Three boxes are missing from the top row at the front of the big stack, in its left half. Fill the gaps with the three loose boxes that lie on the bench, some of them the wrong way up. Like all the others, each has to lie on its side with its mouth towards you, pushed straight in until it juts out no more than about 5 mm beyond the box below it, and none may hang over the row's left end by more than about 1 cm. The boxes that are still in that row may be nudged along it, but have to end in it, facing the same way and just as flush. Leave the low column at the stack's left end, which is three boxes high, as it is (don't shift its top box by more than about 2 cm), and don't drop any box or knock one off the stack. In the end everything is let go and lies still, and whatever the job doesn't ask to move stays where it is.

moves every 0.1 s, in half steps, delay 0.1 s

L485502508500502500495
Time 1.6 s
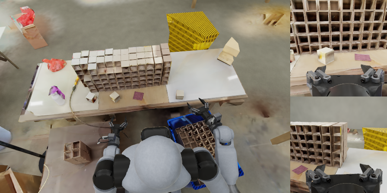C560 R574743383465527590593499537090e602754231 L446781372507527596600496494090e439757209

L468506516500506500495
L429512533497510504482e414504535
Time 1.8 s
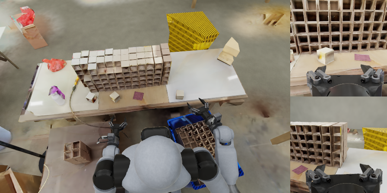C560 R574743383465527590593499537090e602754231 L444781373508527596600496492088e436757210

L403518543497514504485e396504550
L386518551497514506475
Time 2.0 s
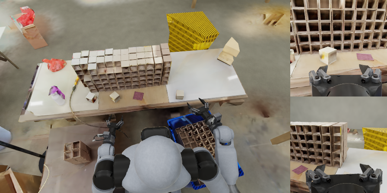C560 R574743383465527590593499537090e602754231 L438782376513527595599495488078e429758214

L382522552497514506483
L380520554497514506475
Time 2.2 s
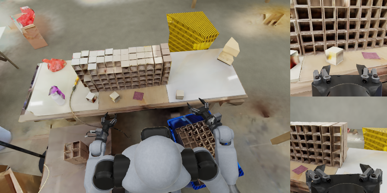C560 R574743383465527590593499537090e602754231 L427784381519528594598496481064e419758220

L378522554495514505483
L380522554495514503477
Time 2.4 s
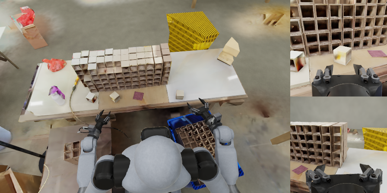C560 R574743383465527590593499537090e602754231 L417786387524530592597498475050e410758227

L380522554497514504485
L380524552497514504490
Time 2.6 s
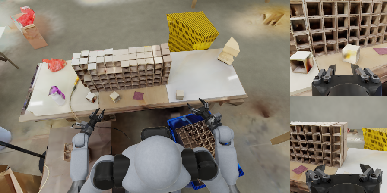C560 R574743383465527590593499537090e602754231 L406788392530531590595498469037e402756235

L380526552495514503500
L393524546495510503500
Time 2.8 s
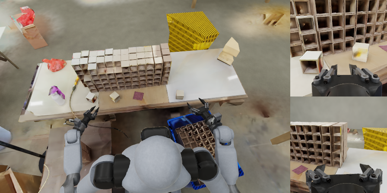C560 R574743383465527590593499537090e602754231 L395789397535532588593499463031e395754244

L406520540496508501500
L440516526496506499500
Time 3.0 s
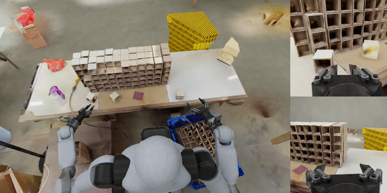C560 R574743383465527590593499537090e602754231 L385791401538533586591500459031e390752253

L457510518498502502500
L483508508
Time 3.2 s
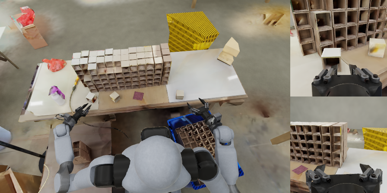C560 R574743383465527590593499537090e602754231 L379792404540534585591499458031e388751259

L494504503
hold
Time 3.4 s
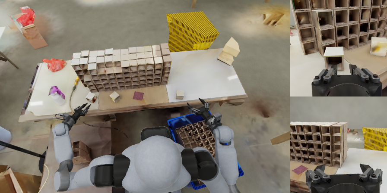C560 R574743383465527590593499537090e602754231 L378793404540534585591500458031e388750260

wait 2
L501502504
L505504511
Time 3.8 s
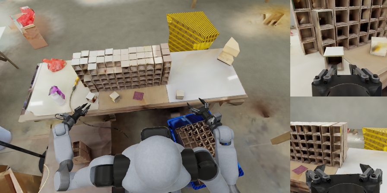C560 R574743383465527590593499537090e602754231 L378793405540535585591500457031e388750261

L513510524500502500500
L517516535
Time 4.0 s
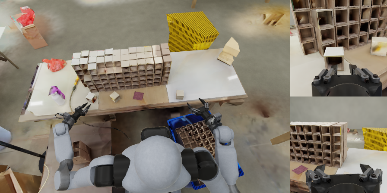C560 R574743383465527590593499537090e602754231 L378793406540535585590500457031e388751262

L521516539500502498500
L521516541
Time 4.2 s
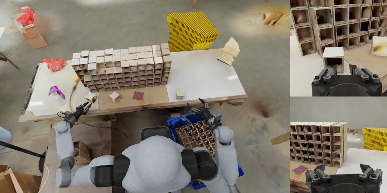C560 R574743383465527590593499537090e602754231 L380795410541535584590500456031e389752266

L516512532500500500488
L511508522500500500488
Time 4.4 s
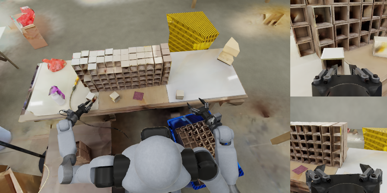C560 R574743383465527590593499537090e602754231 L382797413541535584590500456029e390753269

L505504511500500500473
L501502504500500500479
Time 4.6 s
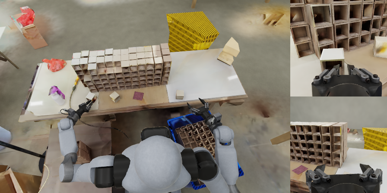C560 R574743383465527590593499537090e602754231 L383797415541535584590500456016e390753271

L500502500500500500490
hold
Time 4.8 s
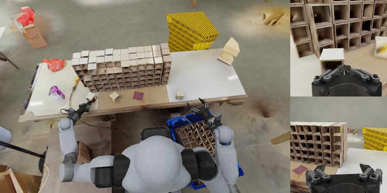C560 R574743383465527590593499537090e602754231 L383797415541535584590500456005e390753271

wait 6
R496516512498504500500 L500492498
R495532522494510499500 L500482498
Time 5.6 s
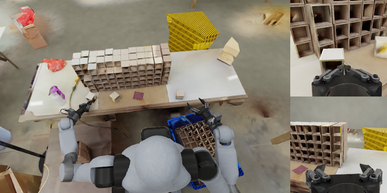C560 R574744383465527590593499536090e602755231 L383797415542535584590500456005e390753271

R486564542490518501500e520504529 L505456497501498494496
R480588558486524500500e521514549 L504434499501498490496
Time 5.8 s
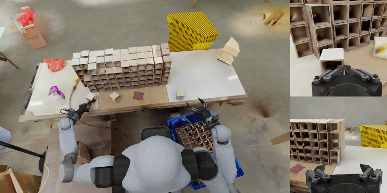C560 R574748386471529591595499531090e602756234 L384796415542535584590498456005e390753270

R467606562482524500500 L520416503498494473496
R469604566484524500500 L533408509492488456496
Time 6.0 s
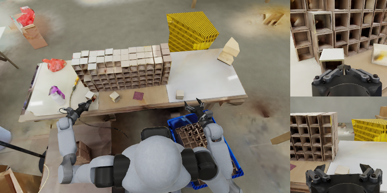C560 R573758393480535592598500521090e603758239 L385789415542533584590492458005e390753269

R468602568484524500500e472554589 L547402512492484444496
R470604569482526500500e469548593 L551398513492484438496
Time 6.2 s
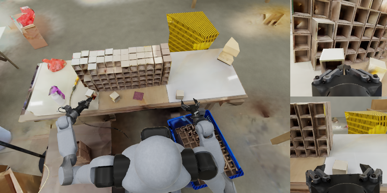C560 R571768399490540591599501511090e600764247 L388781416543529585589474464005e391754268

R471594561484522500500 L551396511491484434496
R473582553488520500500 L547396512491482436496
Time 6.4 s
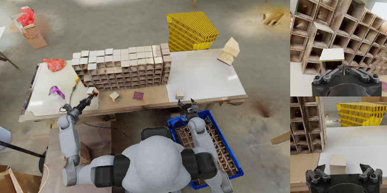C560 R569778406499545589600500501090e597769256 L393772417544522587582451471005e396758268

R483558536492514501500 L549392513493482436496e501500480
R485538522494508501500e505502539 L553396509492484438496
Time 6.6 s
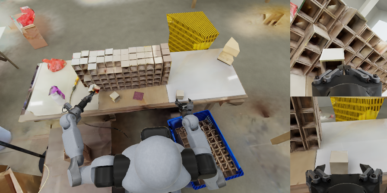C560 R567785411504548587600500495090e592772262 L397761419542515590570432479005e399761267

R498516512e533488527 L557408508487484436496
R497504506 L565402509489486434496e536526503
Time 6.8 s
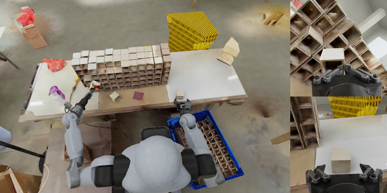C560 R566788413507550586600501492090e592773265 L401752420538509592553416487005e399761266

R500502500 L557400510492486438496e535524511
Re537482511 L549402511492486442496
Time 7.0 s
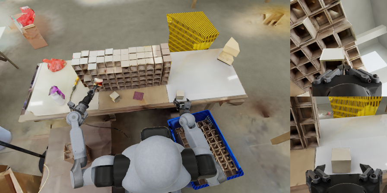C560 R566789413507550586600500492090e595772267 L407744421534505594531405494005e403764266

Re548476515 L542418516494488455496
L532430520498490467496e508504527
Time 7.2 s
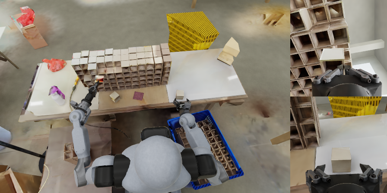C560 R566789413507550586600501492090e598770267 L411736423530503595512401499005e407767268

L517458525500496482496e487490522
Re544474516 L510482528
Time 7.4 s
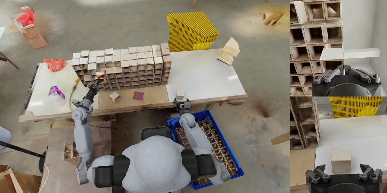C560 R566789413507550586600500492090e600769268 L414730425527500596501400500005e408767271

Re558466522 L501494524
L498494516
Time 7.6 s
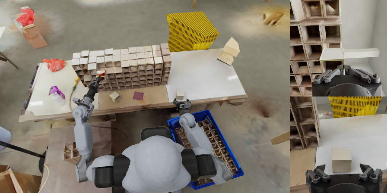C560 R566789413507550586600501492090e602768269 L415729428527500596500400500005e407766274

L497496506
Re525484509 L498496502
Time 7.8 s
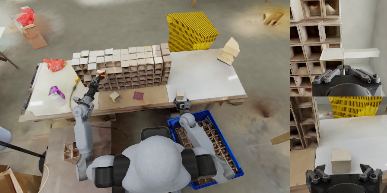C560 R566789413507550586600500492090e605766270 L414729429527500596500400500005e407766275

Re525484509 L500496500
L500496500
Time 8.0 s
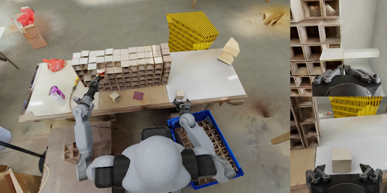C560 R566789413507550586600500492090e606765271 L414729429527500596500400500005e407766275

L500494500e490494497
L500494500e490494497
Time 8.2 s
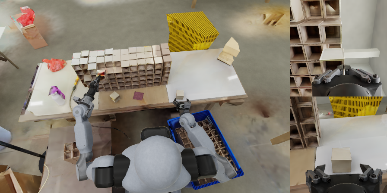C560 R566789413507550586600500492090e607765271 L414729429527500596500400500005e407766275

hold
hold
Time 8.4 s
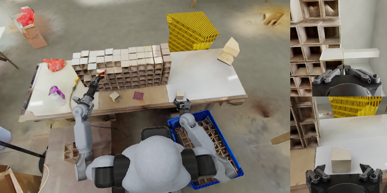C560 R566789413507550586600500492090e607765271 L414729429527500596500400500005e406766275

hold
hold
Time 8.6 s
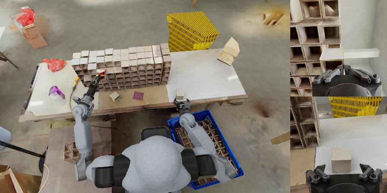C560 R566789413507550586600500492090e607764271 L414729429527500596500400500005e406766275

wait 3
R499506508 L500502502
R500512516 L497504506500502498496
R500526532e513492538 L496504516
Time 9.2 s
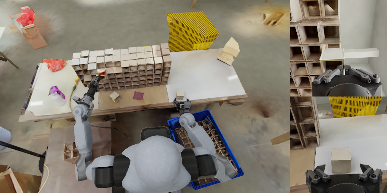C560 R566790414507550586600500492090e608764272 L414729429527499596500400499005e406765275

R498538546e509492550 L495502524
R503540549 L496498530e483484522
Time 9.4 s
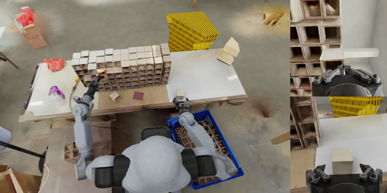C560 R565792418507550586600501492090e608764276 L414729431528499596499400500005e405765276

R502534545 L496500532e481482524
R502522533500502500488 L491502535
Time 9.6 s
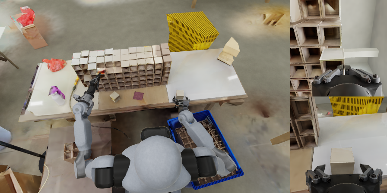C560 R566796422507550586600500492090e608764280 L414729434528499596499400499005e404764279

R501514522500502500488e506492527 L491502539
R499508510500500500460e517486521 L488502541
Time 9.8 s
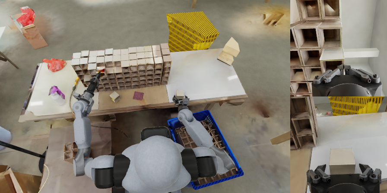C560 R566798425507550586600501491084e607764283 L413729437528499596499400499005e403763281

R501502504500500498460 L490504541
R500502500500500500460 L493506535
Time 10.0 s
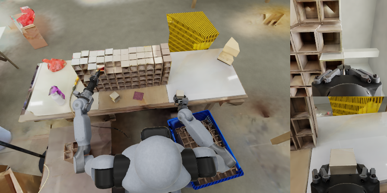C560 R566798426508550586600500491065e609763284 L412729441528499596499400499005e403762285

R498502500500500500460 L496504530e487484522
R498502500500500500460e513488508 L497502522e484484514
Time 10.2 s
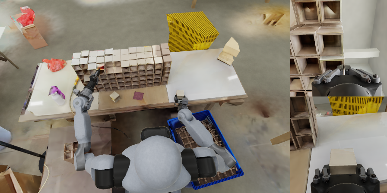C560 R566798426508550586600500491060e609762285 L412730444528499596499400499005e403761288

R498502498498500500460e517486510 L496504514
L499502508
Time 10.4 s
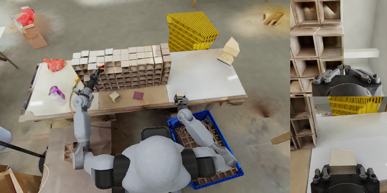C560 R566798427508550586600500491060e610762285 L411730446528499596499400499005e402759289

hold
hold
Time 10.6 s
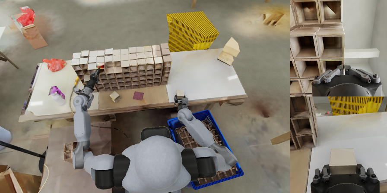C560 R566798426508550586600500491060e611761286 L411730447528499596499400499005e401759289

hold
R500490498 L500500502500500500522
R500480498 L500500500500500500522
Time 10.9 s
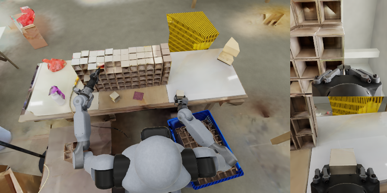C560 R566798426508550586600500491060e611761286 L411730447528499596499400499006e401759289

R492456497504496499490 L496500487500500500518
R486434496510492497490 L492502473500500500505
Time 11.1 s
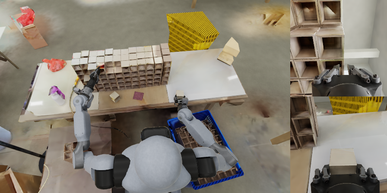C560 R566797426507551586600500492060e612760286 L411730447528499596499400499023e401759289

R455420492523478493490e539466495 L493502449501504504500e473494446
R427416490534466490490e544460492 L497500431505508507500e465488429
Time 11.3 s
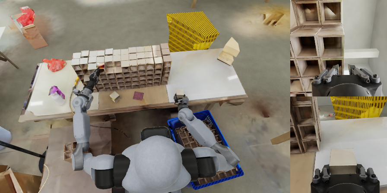C560 R563789425504546589600499496060e614758285 L411730443528499596499400499025e400759286

R403420483538458487490 L535500438515520520500
R398420482543456484490 L573502452526532532500
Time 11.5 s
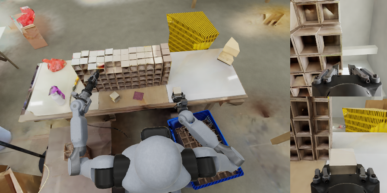C560 R555780424493534594599494509060e618754284 L411729437533496594504400495025e397758280

R394420481543454484490 L596506463529540538500
R396422482543454484490 L599512467529542540500e452450510
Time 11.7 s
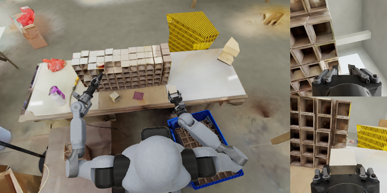C560 R544772422479519596596486524060e621751284 L421729432546491589515403483025e394756278

R399418484545454484490 L601504471531542539500e446440527
R399422484543454484490 L601510469530542543500
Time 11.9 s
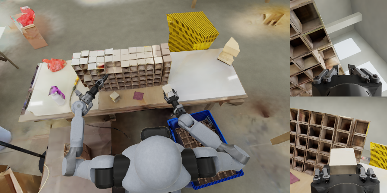C560 R532763420463506593590475537060e623749286 L431728428560488579525409468025e391752279

R401420486543456484490e489504535 L605510470531542541505
R403418489545456484490e478512543 L601502471533542539505
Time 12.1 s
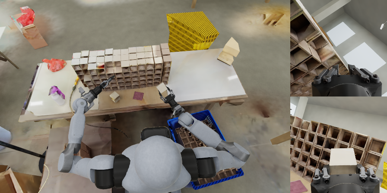C560 R521756418448494585580463547060e623748290 L442729425573490567532418453026e387747284

R404418491544456486490 L599500473533542541500e478438572
R404416491544456486490 L599500473533542541500e479430576
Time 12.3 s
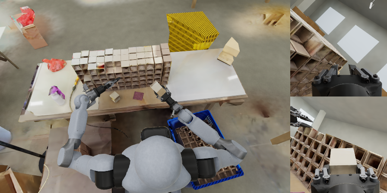C560 R510747416434485573569451553060e621749294 L453729421584494554535430438029e386743290

R412424492540460487490 L588500476529538538500
R422432493536464489490 L580502479524534532500
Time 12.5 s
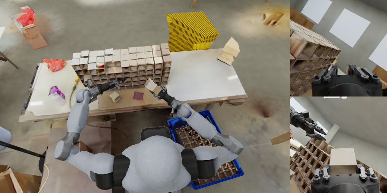C560 R500739414422478559558439555060e618750301 L463729418591501540534443425029e385737298

R448452499525476491490 L552498487517522521500
R469468502515486496490e475506533 L533498494511512512500e496468528
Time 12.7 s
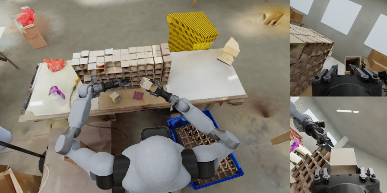C560 R493734413415476546549431554060e614750308 L471729416595508531530453417029e385734303

R488486500506494499490e484508512 L512500498505506505500e492474511
R498490502
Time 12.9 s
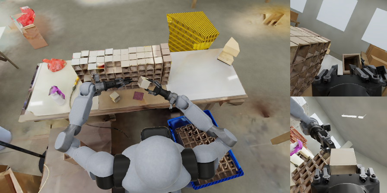C560 R490732413412476542545428553060e612750311 L474729415596510527529456415029e385731306

R502494502 L496504501
R502494502
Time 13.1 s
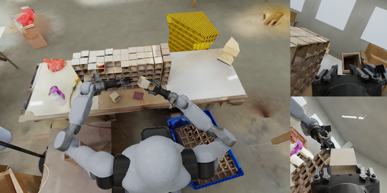C560 R490732413412475541545428553060e612750311 L474729415596510527528457414029e385730306

R502494500
R502494500
R500494500
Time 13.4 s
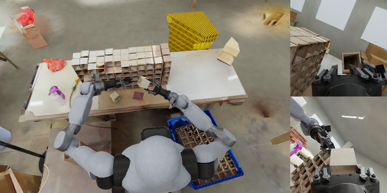C560 R490731413412475541545428553060e612750311 L474729415596510527528457414029e385730306

hold
hold
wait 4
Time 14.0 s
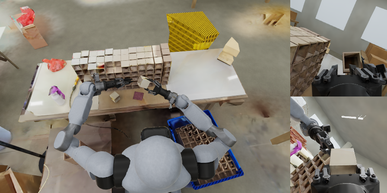C560 R490731413413475541546428552060e612750311 L473729415596510527529457414029e385730306

L512502502
L522502503498502500500
L544504506
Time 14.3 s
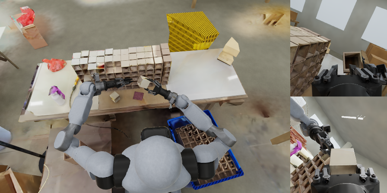C560 R490731413412475541546428552060e612750311 L474730416596510527529457414029e385730307

L557506510498504498500
L557506508e515494526
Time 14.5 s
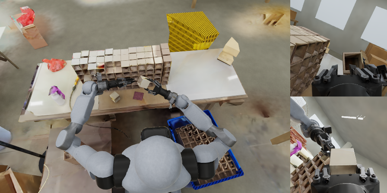C560 R490731413412475541546428552060e612750311 L479730416596510526528456414029e387731309

L551506511e509488523
L535504509500500502489
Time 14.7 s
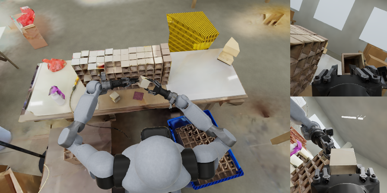C560 R490731413413475541546428552060e612750311 L484731417596509525526455414029e389731311

L528500504500502500489
L514498502500502500474
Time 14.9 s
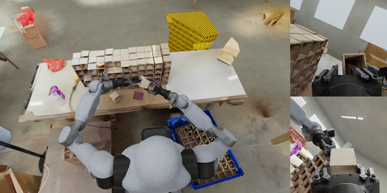C560 R490731413413475541546428552060e612750311 L487731418596510525527456414024e389730313

L506498501500500500479
L500498500498500500490
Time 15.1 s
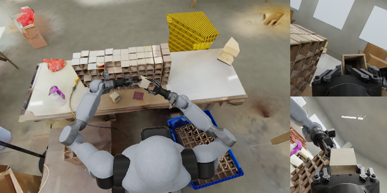C560 R490731413412475541545428552060e612750311 L489731419596510524526456414008e390731313

hold
hold
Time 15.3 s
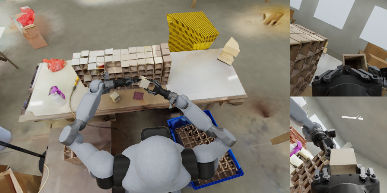C560 R490731413412475541545428552060e612750311 L489731419596510525526455415005e390731313

hold
hold
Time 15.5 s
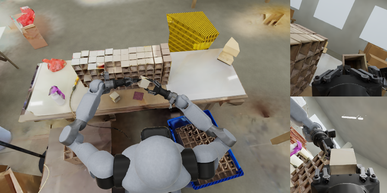C560 R490731413412475541545428552060e612750311 L489731419596510524526455415005e390730313

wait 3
R502502502500500500530
R502502502500500500530
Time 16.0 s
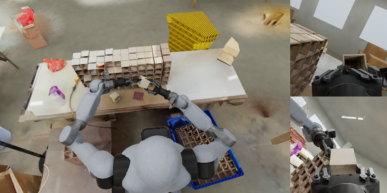C560 R490731413412475541546428552061e612750311 L489731418596510524526455415005e390730313

R502502502500500500526
R498500498500500500509
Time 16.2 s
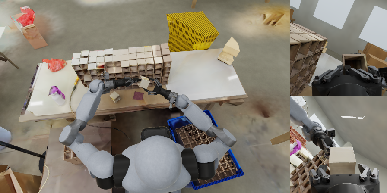C560 R490731413413475542546428552084e612750311 L489731418597510524526455415005e390730313

hold
hold
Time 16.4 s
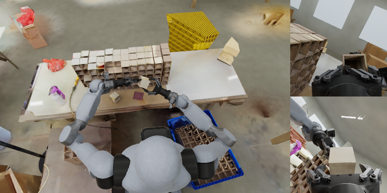C560 R490731413413475542546428552089e612750311 L489731418597510524526455415005e390730313

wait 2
R513504492
R526508485
R554516475 L496496501
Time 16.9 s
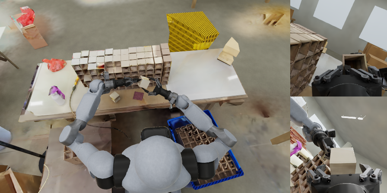C560 R492731412413475541546428552089e613750310 L489731418597510524526455415005e390730313

R571520467 L490494501
R560520474 L474488500504498503496e479470493
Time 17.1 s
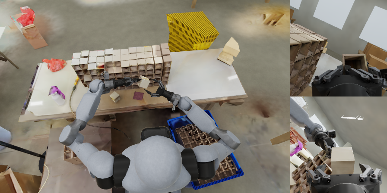C560 R497733409413474541546428552089e617748306 L488731418597510524526455415005e389730313

R537512483 L464484501507498505496e471462488
R515502492e502506484 L453492502524494519496
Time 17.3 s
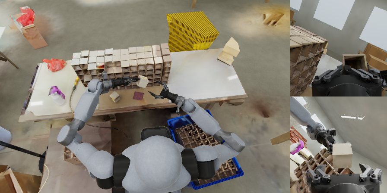C560 R503735407413475542546428552089e620746302 L485729419596510525527457414005e387727312

R506500499e495510489 L451498501536490529496
L445500501545488537496
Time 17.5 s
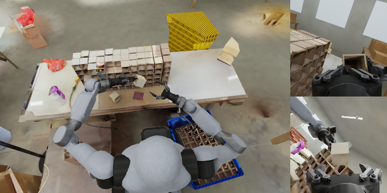C560 R504735406413475542546428552089e621746301 L480729420594515530533468411005e384724310

L445498501551488539496
L445498501551488539496
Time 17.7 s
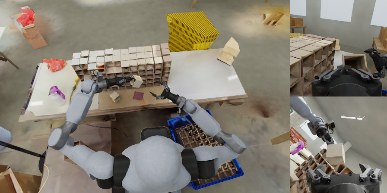C560 R504735406413474542546428552089e620747301 L474729420590522538541489409005e380721305

L446500499551486541496
L448504497551486541496
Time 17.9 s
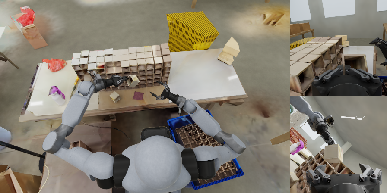C560 R504735406413475542546428552089e620747301 L467729421584527547546513412005e376718300

L450504495551488541496
L448506495551488541496
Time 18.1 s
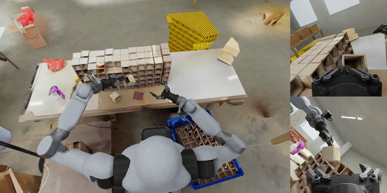C560 R504735406413475542546428552089e620747301 L461728422576529558547537420005e373715293

L448506495551488541496
Re493510495 L450510495549488541496e483488445
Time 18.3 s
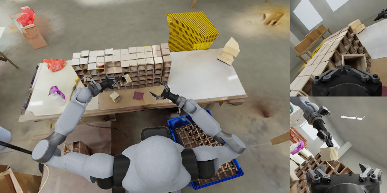C560 R504735406413475542546428552089e620747301 L455728423568528567543559432005e370712287

Re493512495 L450510497549488539496e489492450
L448508497549486539496
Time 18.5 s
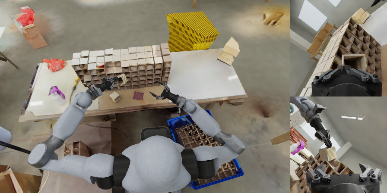C560 R504735406413475542546428552089e620748300 L449728423561524576535577447005e369711282

L446508499549486541496
L452510497547488539496
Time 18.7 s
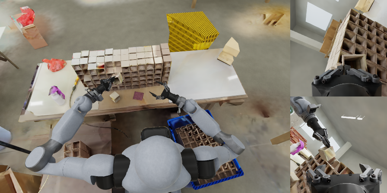C560 R504735406413475542546428552089e620748300 L442728424553517583525590465005e368710278

L452514499543488536496
L458516508534490529496
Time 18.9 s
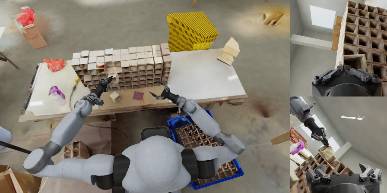C560 R504735406413474542546428552089e620748300 L437728424547508588513598484005e367709275

L467514518525492522496
L478510525513494512496
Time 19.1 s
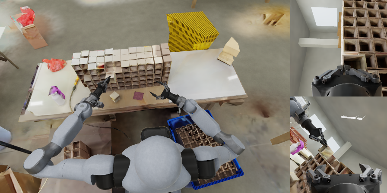C560 R504735406413475542546428552089e620748300 L434728425544502590504600496005e368709275

L488510529
Re493510495 L495504524
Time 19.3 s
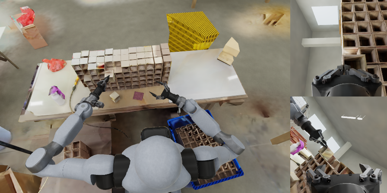C560 R504735406413475542546428552089e619749300 L432729428542500591501600499005e368711277

Re493512495 L496502516
L497500508
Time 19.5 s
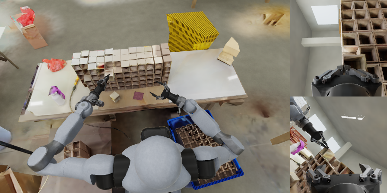C560 R504735406413475542546428552089e619749300 L432730430542500591501600499005e369713278

L498500502
L500500500
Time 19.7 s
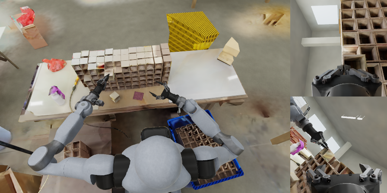C560 R504735406413475542546428552089e619750299 L431730430542500591501600499005e369713279

hold
R484514502494502499500 L503500508
R467528504486504500500 L504500515
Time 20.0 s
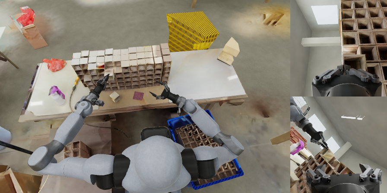C560 R504735407413475542546428552089e618750299 L431730431542500591501600499005e369713279

R431552501472508500500 L501498522
R409570504460512500500 L499498524
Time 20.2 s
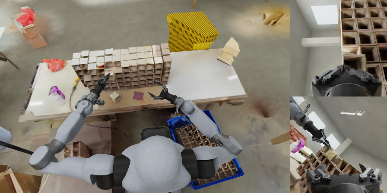C560 R500739408414479547547432556089e616752300 L432730432542501591501600499005e369714280

R391576497455512502500 L496498530
R393576501455512502500e421560505 L494500531
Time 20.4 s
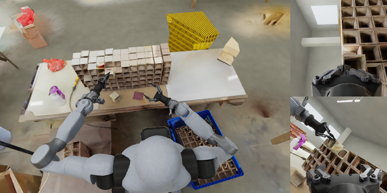C560 R490747409417487554550441563089e611757300 L432729435542501591500600499005e370715282

R391576501455512502500e408560506 L491500537
R395576504455512502500 L489500539
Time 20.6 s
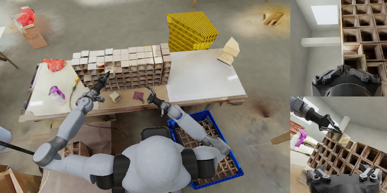C560 R479756410420496559554452570089e603762301 L432730438542501591500600499005e371717285

R395578504455514502500 L488502541
R396578508456514500500 L486504541
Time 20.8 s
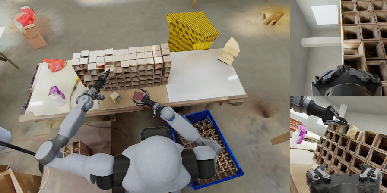C560 R469764411423506563558464574089e593768302 L431729442543500591501600499005e372719288

R392578505455512502500 L489504535
R396580510455514502500 L492504529
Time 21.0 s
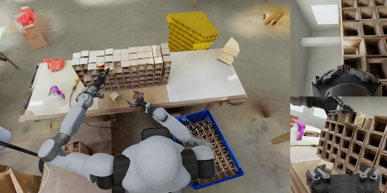C560 R458772411426517565561476575089e582772304 L430730446542500591501600500005e374720291

R406576507460512500500 L497506520
R417566505466510499500 L498506514
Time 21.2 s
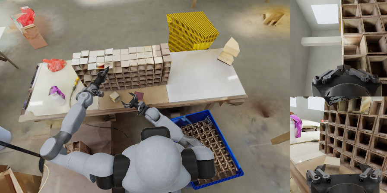C560 R448780412429527566565489575089e570774305 L429730448542500591501600500005e375721293

R447546507476508499500e451490534 L499506506
R465528505484506500500e485484538 L500504502
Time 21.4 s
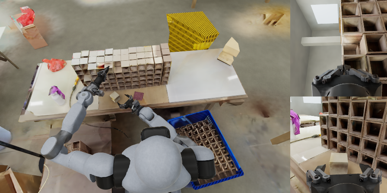C560 R440786412432534564568497573089e561774307 L429730449542500591501600500005e375721294

R489516507494502497500
R494508499
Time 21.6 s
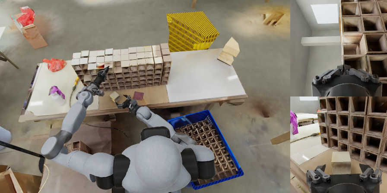C560 R438788413433537564569500572089e560773311 L429730449542500591501600500005e375721294

hold
hold
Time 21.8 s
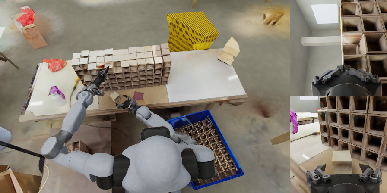C560 R438789413433538564569500572089e560772311 L429730449542500591500600499005e375721294

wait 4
R493506505 L500500500502500500522
R486512512 L500500500502500500522
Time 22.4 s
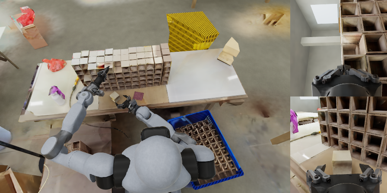C560 R437789413433538564569500572089e559772312 L429730449542500591500600500006e375722294

R474524525500498500500e494478542 L492502485500500500518
R465532534e488470557 L486502470500500500505
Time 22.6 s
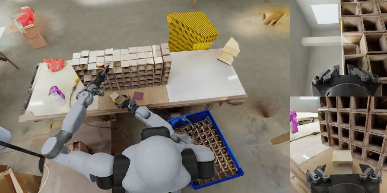C560 R435790415432537563569501573089e558771314 L429730449542500591500600500023e375721293

R468534540 L482506439504504501500
R467532536 L485508415508510501500
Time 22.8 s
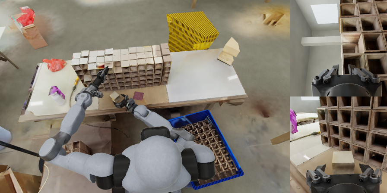C560 R432793418432537563568500573089e557769319 L427730445543499591500600501025e373720290

R474522525500498500489 L512526395519524507500
R485516518500500500489e495476536 L540536384531538510500
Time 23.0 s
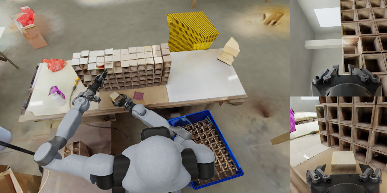C560 R428795421432537563568500573087e553767322 L426730436548494588499600507025e371717284

R496510512500500498460e510478534 L551554382533542511505
R501502506503498496460 L542554385535540511505
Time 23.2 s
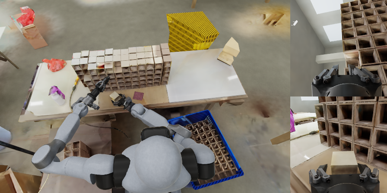C560 R426797423431537563568501573075e553765324 L432733423561486578497598520026e370717280

R504502503500500498460 L540548397533538509500e512536500
R502502500500502500460 L537544410529534508500e515540508
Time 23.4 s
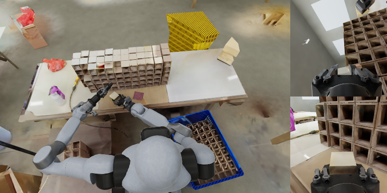C560 R426797423431537563567500574060e553764326 L437738411573479565497594534029e371719280

R502502500500502500460e513486520 L520526440520522505500
R502502500500500500460e517482525 L509514465512512504500
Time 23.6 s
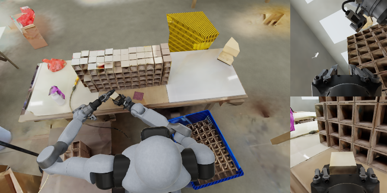C560 R426796423432537563568501573060e554763327 L441741403580475554499590543029e372723281

L504506482506506501500
L501504496
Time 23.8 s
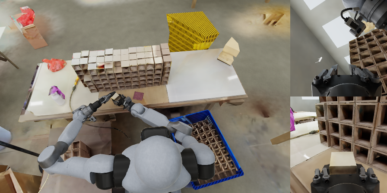C560 R426797423432537563567500574060e555762328 L442742400582474551500589546029e373724281

L500502498
hold
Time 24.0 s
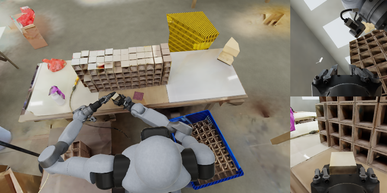C560 R426797423432537563568500574060e555762328 L442743400582474550500589546029e373724281

hold
hold
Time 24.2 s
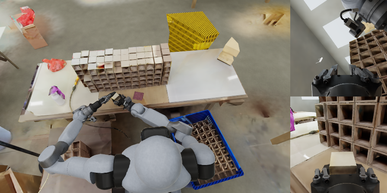C560 R426797423432537563568500574060e555762329 L442743400582474550500589546029e373724281

hold
hold
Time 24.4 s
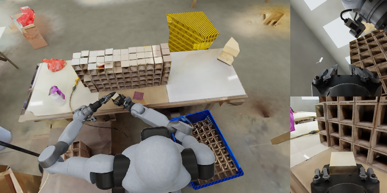C560 R426797423432537563568500574060e555762329 L442743399582474550500589546029e373724281

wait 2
R500492498
R500482498
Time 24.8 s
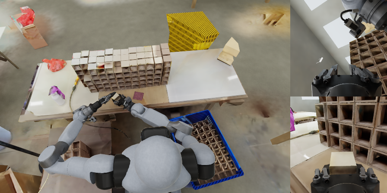C560 R427797423432537563568500574060e555761329 L442743399582473550500589546029e373724281

R503458494495498503490
R503436492493496507490e527482522
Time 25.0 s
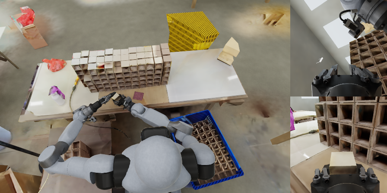C560 R427796422432539562568501574060e556761329 L442743399582473550500589546029e373724281

R517412492483490520490e551476525
R528406488472484530490
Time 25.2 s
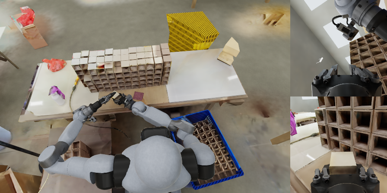C560 R428790421429539559566507575060e560760331 L442743399582473550500589546029e373724281

R545400492463482537490
R548396490458480543490
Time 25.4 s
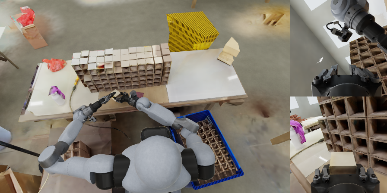C560 R432782419421537549559525577060e566758332 L442743399582473550500589546029e373724281

R553394493458480545490e562468519
R554400491456478544490e558462522
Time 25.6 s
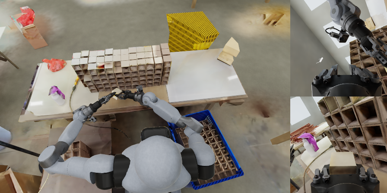C560 R436771417412531536547546575060e572756333 L442743399582473550500589546029e373724281

R555406493456478542490
R553408493456480542490
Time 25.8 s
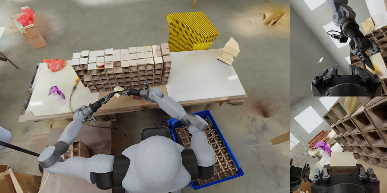C560 R442761415405521524532565569060e577753335 L442743399582473550500589546029e373724281

R549416495461482537490
R543426498465484532490e524470517
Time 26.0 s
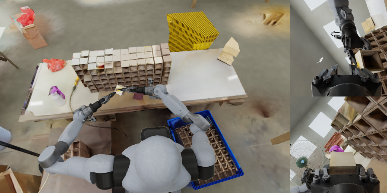C560 R447753414401510514516579559060e579751336 L442743399582473550500589546029e373724281

R528448500477490523490e524466519
R518476498488494511490
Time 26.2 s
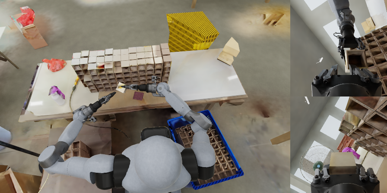C560 R451745414400500508504587550060e581749337 L442743399582473550500589546029e373724281

R505490495493496505490
R500492498e503492506
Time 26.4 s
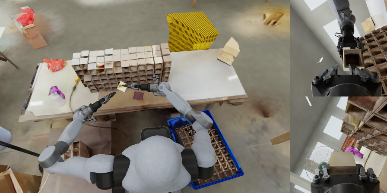C560 R452744414400498506501589546060e583747338 L442743399582473550500589546029e373724281

R498494500
R498494498
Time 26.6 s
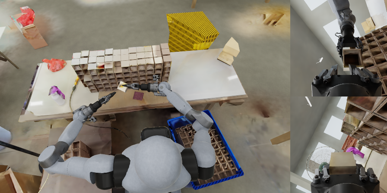C560 R452744414400497506500589545060e583747338 L442743399582473550500589546029e373724281

R498494498
R498494500
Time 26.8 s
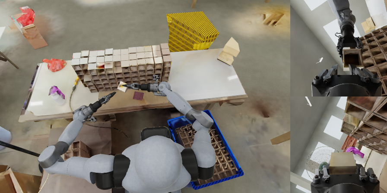C560 R452744414400497506500589546060e583746338 L442743399582473550500589546029e373724281

R498494500
R498496500
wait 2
L510500503
L517498506
L534494515
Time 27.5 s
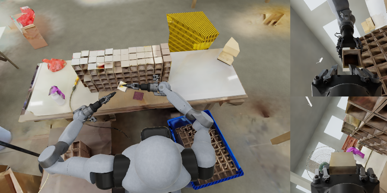C560 R452743414400497506500589546060e583746339 L443743399582474550500589546029e373724281

L548490521
L549484523
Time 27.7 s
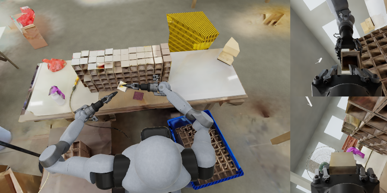C560 R452743414400497506500589546060e583746339 L447743401582474550500589546029e373725282

L543482522
L530484518500502500489
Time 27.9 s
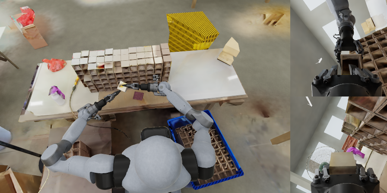C560 R452743414400497506500589546060e583746339 L451742403583474550500589546029e374727284

L520486513500502500489
L509492509500500500474
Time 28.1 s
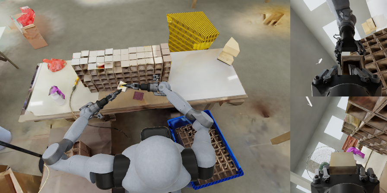C560 R452743413400497506500589546060e583746339 L454741405583474550500589546024e375727285

L503494505500500498479
L502496502500500498489
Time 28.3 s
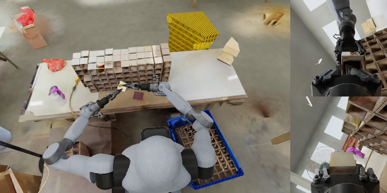C560 R452743414400497506500589546060e583746339 L455741405583474550500589546008e375727286

hold
L500496502
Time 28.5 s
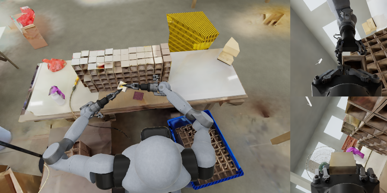C560 R452743414400497506500589546060e583746339 L455740405583474549501589546005e375728286

L500496502
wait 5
R500500498500500500530
R500500498500500500530
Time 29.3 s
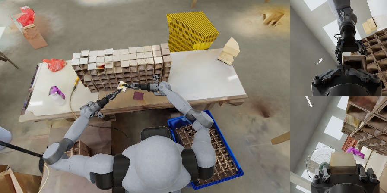C560 R452743414400497506500589546061e583746339 L455740405583474550501589546005e375728286

R500502500500500500526
R501506504500500498509
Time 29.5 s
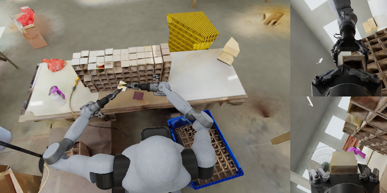C560 R452742413400496506499589546084e583746339 L455740405583474550501589546005e375728286

R501506504
hold
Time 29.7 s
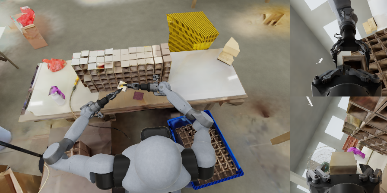C560 R452743413400496506500589546089e583746339 L455740405583474550501589546005e375728286

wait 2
R516502498
R533500496
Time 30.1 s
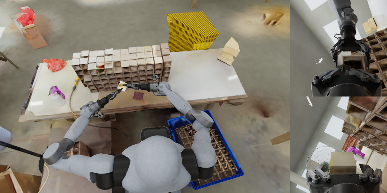C560 R453743413400497506500589546089e584746339 L455740405583474550501589546005e375728286

R563502499 L497504495
R581502497e572466488 L493506489
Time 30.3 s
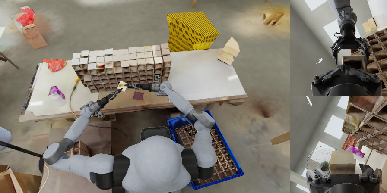C560 R457743413400497505500589546089e587745338 L455740405583474550501589546005e375728286

R569504497e563462495 L488508486496496499496
R543504496 L486508486492494499496
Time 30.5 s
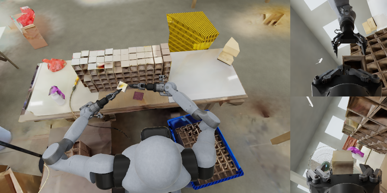C560 R465743413400497506500589546089e593743337 L454741404582474550501589545005e375727285

R517500494 L485490518476484497496
R506500499 L485470550463474493496
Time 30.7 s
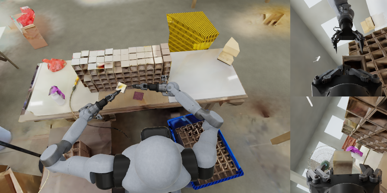C560 R468744413400497506500589546089e596741336 L452742405580477555499592540005e373725282

Re516466514 L489446565459468490496
Re520456519 L494442576455466492496
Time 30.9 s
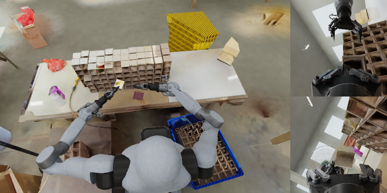C560 R468743412400496506499589546089e597739337 L449739412572484568498597525005e371721280

R504504501 L499444566465476493496
L500450557477484493496
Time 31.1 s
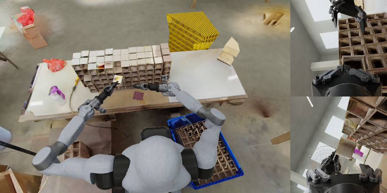C560 R468744412400497505500589546089e599736338 L447734420563495578498600508005e370718279

R501496504 L493476548488490496496
R501496504e512458518 L495484536498496500496
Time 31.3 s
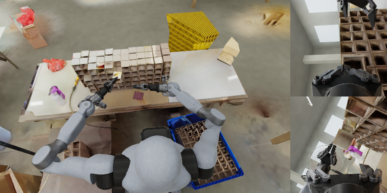C560 R468744412400497505500589546089e599735338 L447731426558499581500600501005e371718281

R502496502e513452520 L491498525
R504504501 L494498517
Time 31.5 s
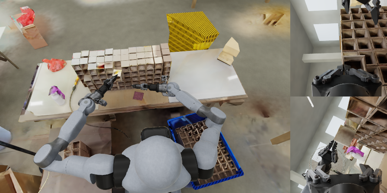C560 R468743412400496505499589546089e599733340 L446730429558500582500600500005e371719283

L497498508
hold
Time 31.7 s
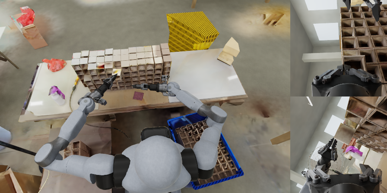C560 R468744412400497505500589546089e600731340 L445730430557500582500600500005e372719284

hold
hold
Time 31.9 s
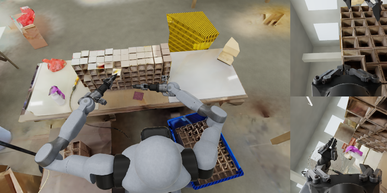C560 R468744412400497505500589546089e600731340 L445730430557500582500600500005e372719284

hold
hold
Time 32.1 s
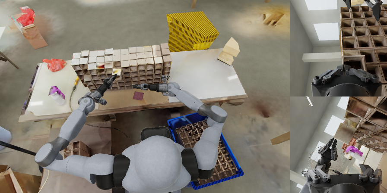C560 R468744412400497506500589546089e600730340 L445730430557500582500600500005e372719284

hold
hold
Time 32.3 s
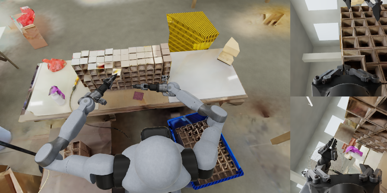C560 R468744412400497506500589546089e600730341 L445730430557500582500600500005e372719284

hold
L504500499
L508500497498498500496
L507500507
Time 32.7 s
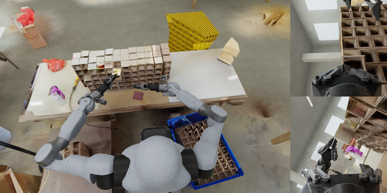C560 R468744412400497506500589546089e600730341 L446730430557500582500600500005e372719284

L504498515
L497498520
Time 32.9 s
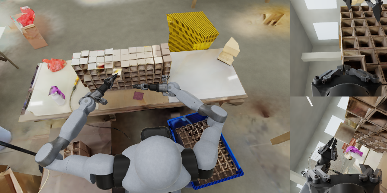C560 R468744412400497506500589546089e600730341 L446729431557501582500600499005e372720285

L495500522
L492502513
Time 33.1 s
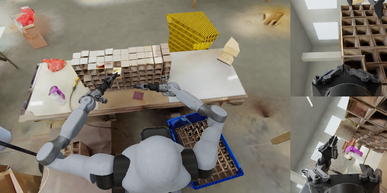C560 R468744412400497506500589546089e600730341 L446729433557501582500600499005e373720286

L491502505
L490502501
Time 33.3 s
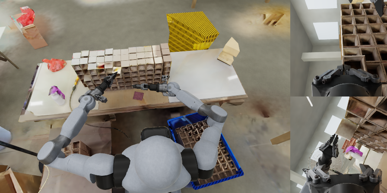C560 R468744412400497506500589546089e600730341 L445729434557501582500600499005e373721287

L488500500
L491500505
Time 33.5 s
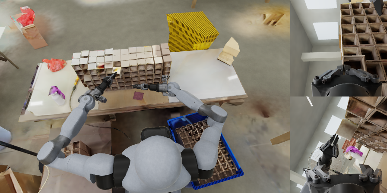C560 R468744412400497506500589546089e600730341 L445730434557501582500600499005e373721287

L495500509
L499500510
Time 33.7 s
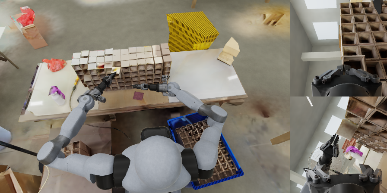C560 R468744412400497506500589546089e600730341 L444729435557501582500600499005e373721287

L501500510
L501500506
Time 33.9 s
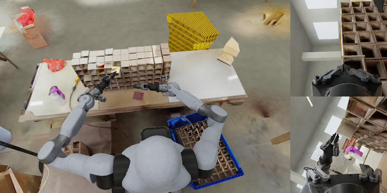C560 R468744412400497506500589546089e600730341 L443729436557500582500600499005e373721288

hold
hold
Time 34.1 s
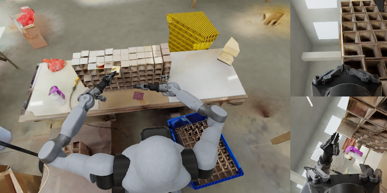C560 R468744412400497506500589546089e600730341 L444729436557500582500600499005e373721288

hold
L503502506500498500496
L506502513500494498496
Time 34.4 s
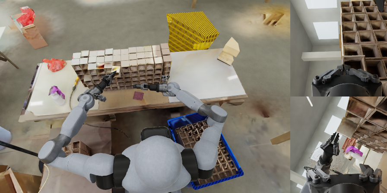C560 R468744412400497506500589546089e600730341 L444729437556500583500600499005e374721289

L507502519500492498496
L509502521498492500496
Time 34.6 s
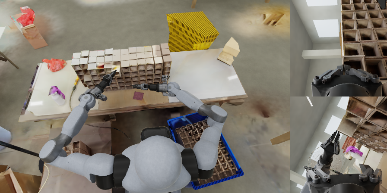C560 R468744412400497506500589546089e600730341 L444729439554500584501600500005e374722290

L508502527500490500496
L508500533500488500496
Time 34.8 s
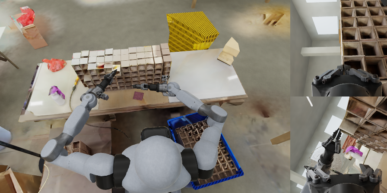C560 R468744412400497506500589546089e600730341 L444730441551501586501600499005e375724291

L506504531500488500496
L502502531500488500496
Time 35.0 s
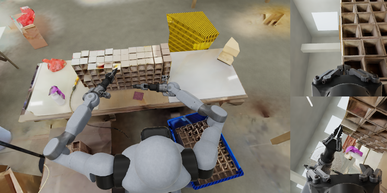C560 R468744412400497506500589546089e600730341 L445730445547501588501600499005e377725294

L501504524500492500496
L503504519500494500496
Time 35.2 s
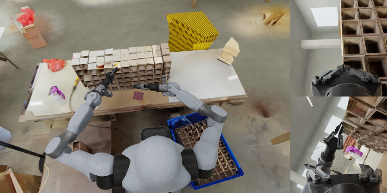C560 R468744412400497506500589546089e600730341 L445730447544500590501600499005e378727296

L498504514
L501504508
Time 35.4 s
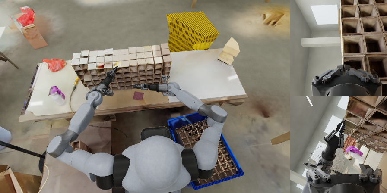C560 R468744412400497506500589546089e600730341 L445730449542500591501600499005e379727297

L499502504
hold
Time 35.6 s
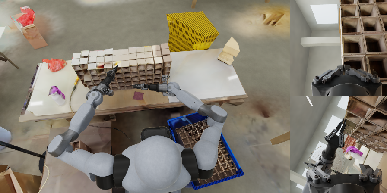C560 R468744412400497506500589546089e600730341 L445730450542500591501600499005e379728298

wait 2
L502502500500500500522
L500502500500500500522
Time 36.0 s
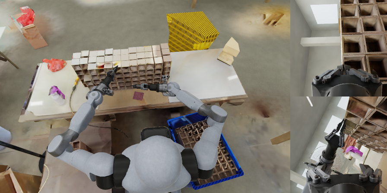C560 R468744412400497506500589546089e600730341 L445730450542500591501600499006e379728298

L500500500500500500518
L498500500500500500505
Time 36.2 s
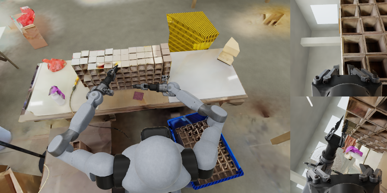C560 R468744412400497506500589546089e600730341 L445730450542500591501600499023e379728298

L500500500
hold
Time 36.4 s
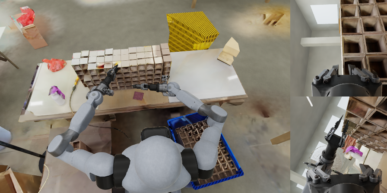C560 R468744412400497506500589546089e600730341 L445730450542500591501600499025e379728298

hold
L493502489
L489502478
L478502453500500500506
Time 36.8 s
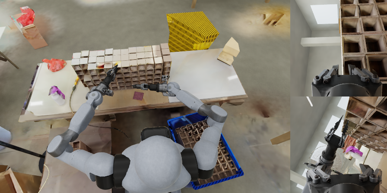C560 R468744412400497506500589546089e600730341 L444731449542500591500600499025e378727296

L473498434500500500506
L469500429500500500532
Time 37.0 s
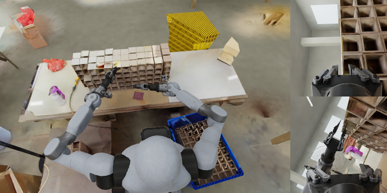C560 R468744412400497506500589546089e600730341 L441731444541500591500600499028e376725292

L475498430500502500529
L480500441500502500531
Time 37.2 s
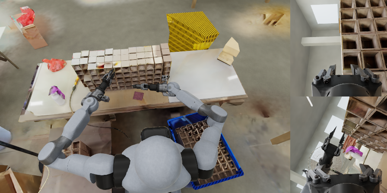C560 R468744412400497506500589546089e600730341 L438730437541500591501600500047e373721285

L485500449500500500516
L492502467498500500509
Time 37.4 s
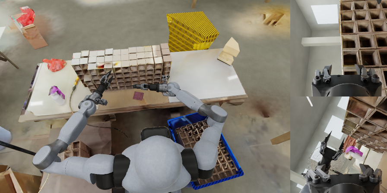C560 R468744412400497506500589546089e600730341 L435730431541500591500600500064e370717280

L495500477
L499498490
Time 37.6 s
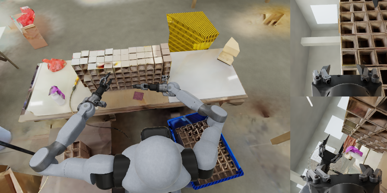C560 R468744412400497506500589546089e600730341 L435731428541501591500600499069e369715277

L501500496
hold
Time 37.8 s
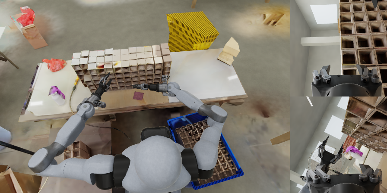C560 R468744412400497506500589546089e600730341 L434731428541501591500600499069e369714277

hold
hold
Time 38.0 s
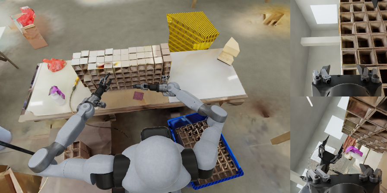C560 R468744412400497506500589546089e600730341 L434731428541501591500600499069e369714277

hold
hold
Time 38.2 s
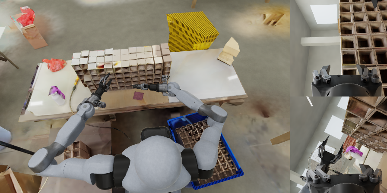C560 R468744412400497506500589546089e600730341 L434731427541501591500600499069e369714277

hold
hold
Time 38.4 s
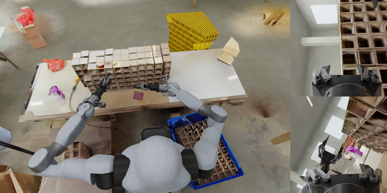C560 R468744412400497506500589546089e600730341 L434731427541501591500600499069e369714277

hold
hold
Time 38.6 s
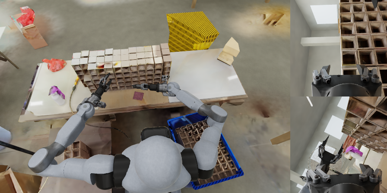C560 R468744412400497506500589546089e600730341 L434731427541501591500600499069e369714277

hold
hold
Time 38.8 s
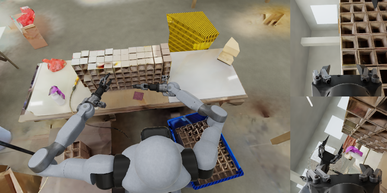C560 R468744412400497506500589546089e600730341 L434731427541501591500600499069e369714277

hold
hold
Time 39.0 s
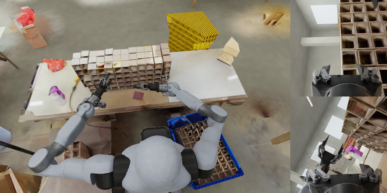C560 R468744412400497506500589546089e600730341 L434731427541501591500600499069e369714277

done
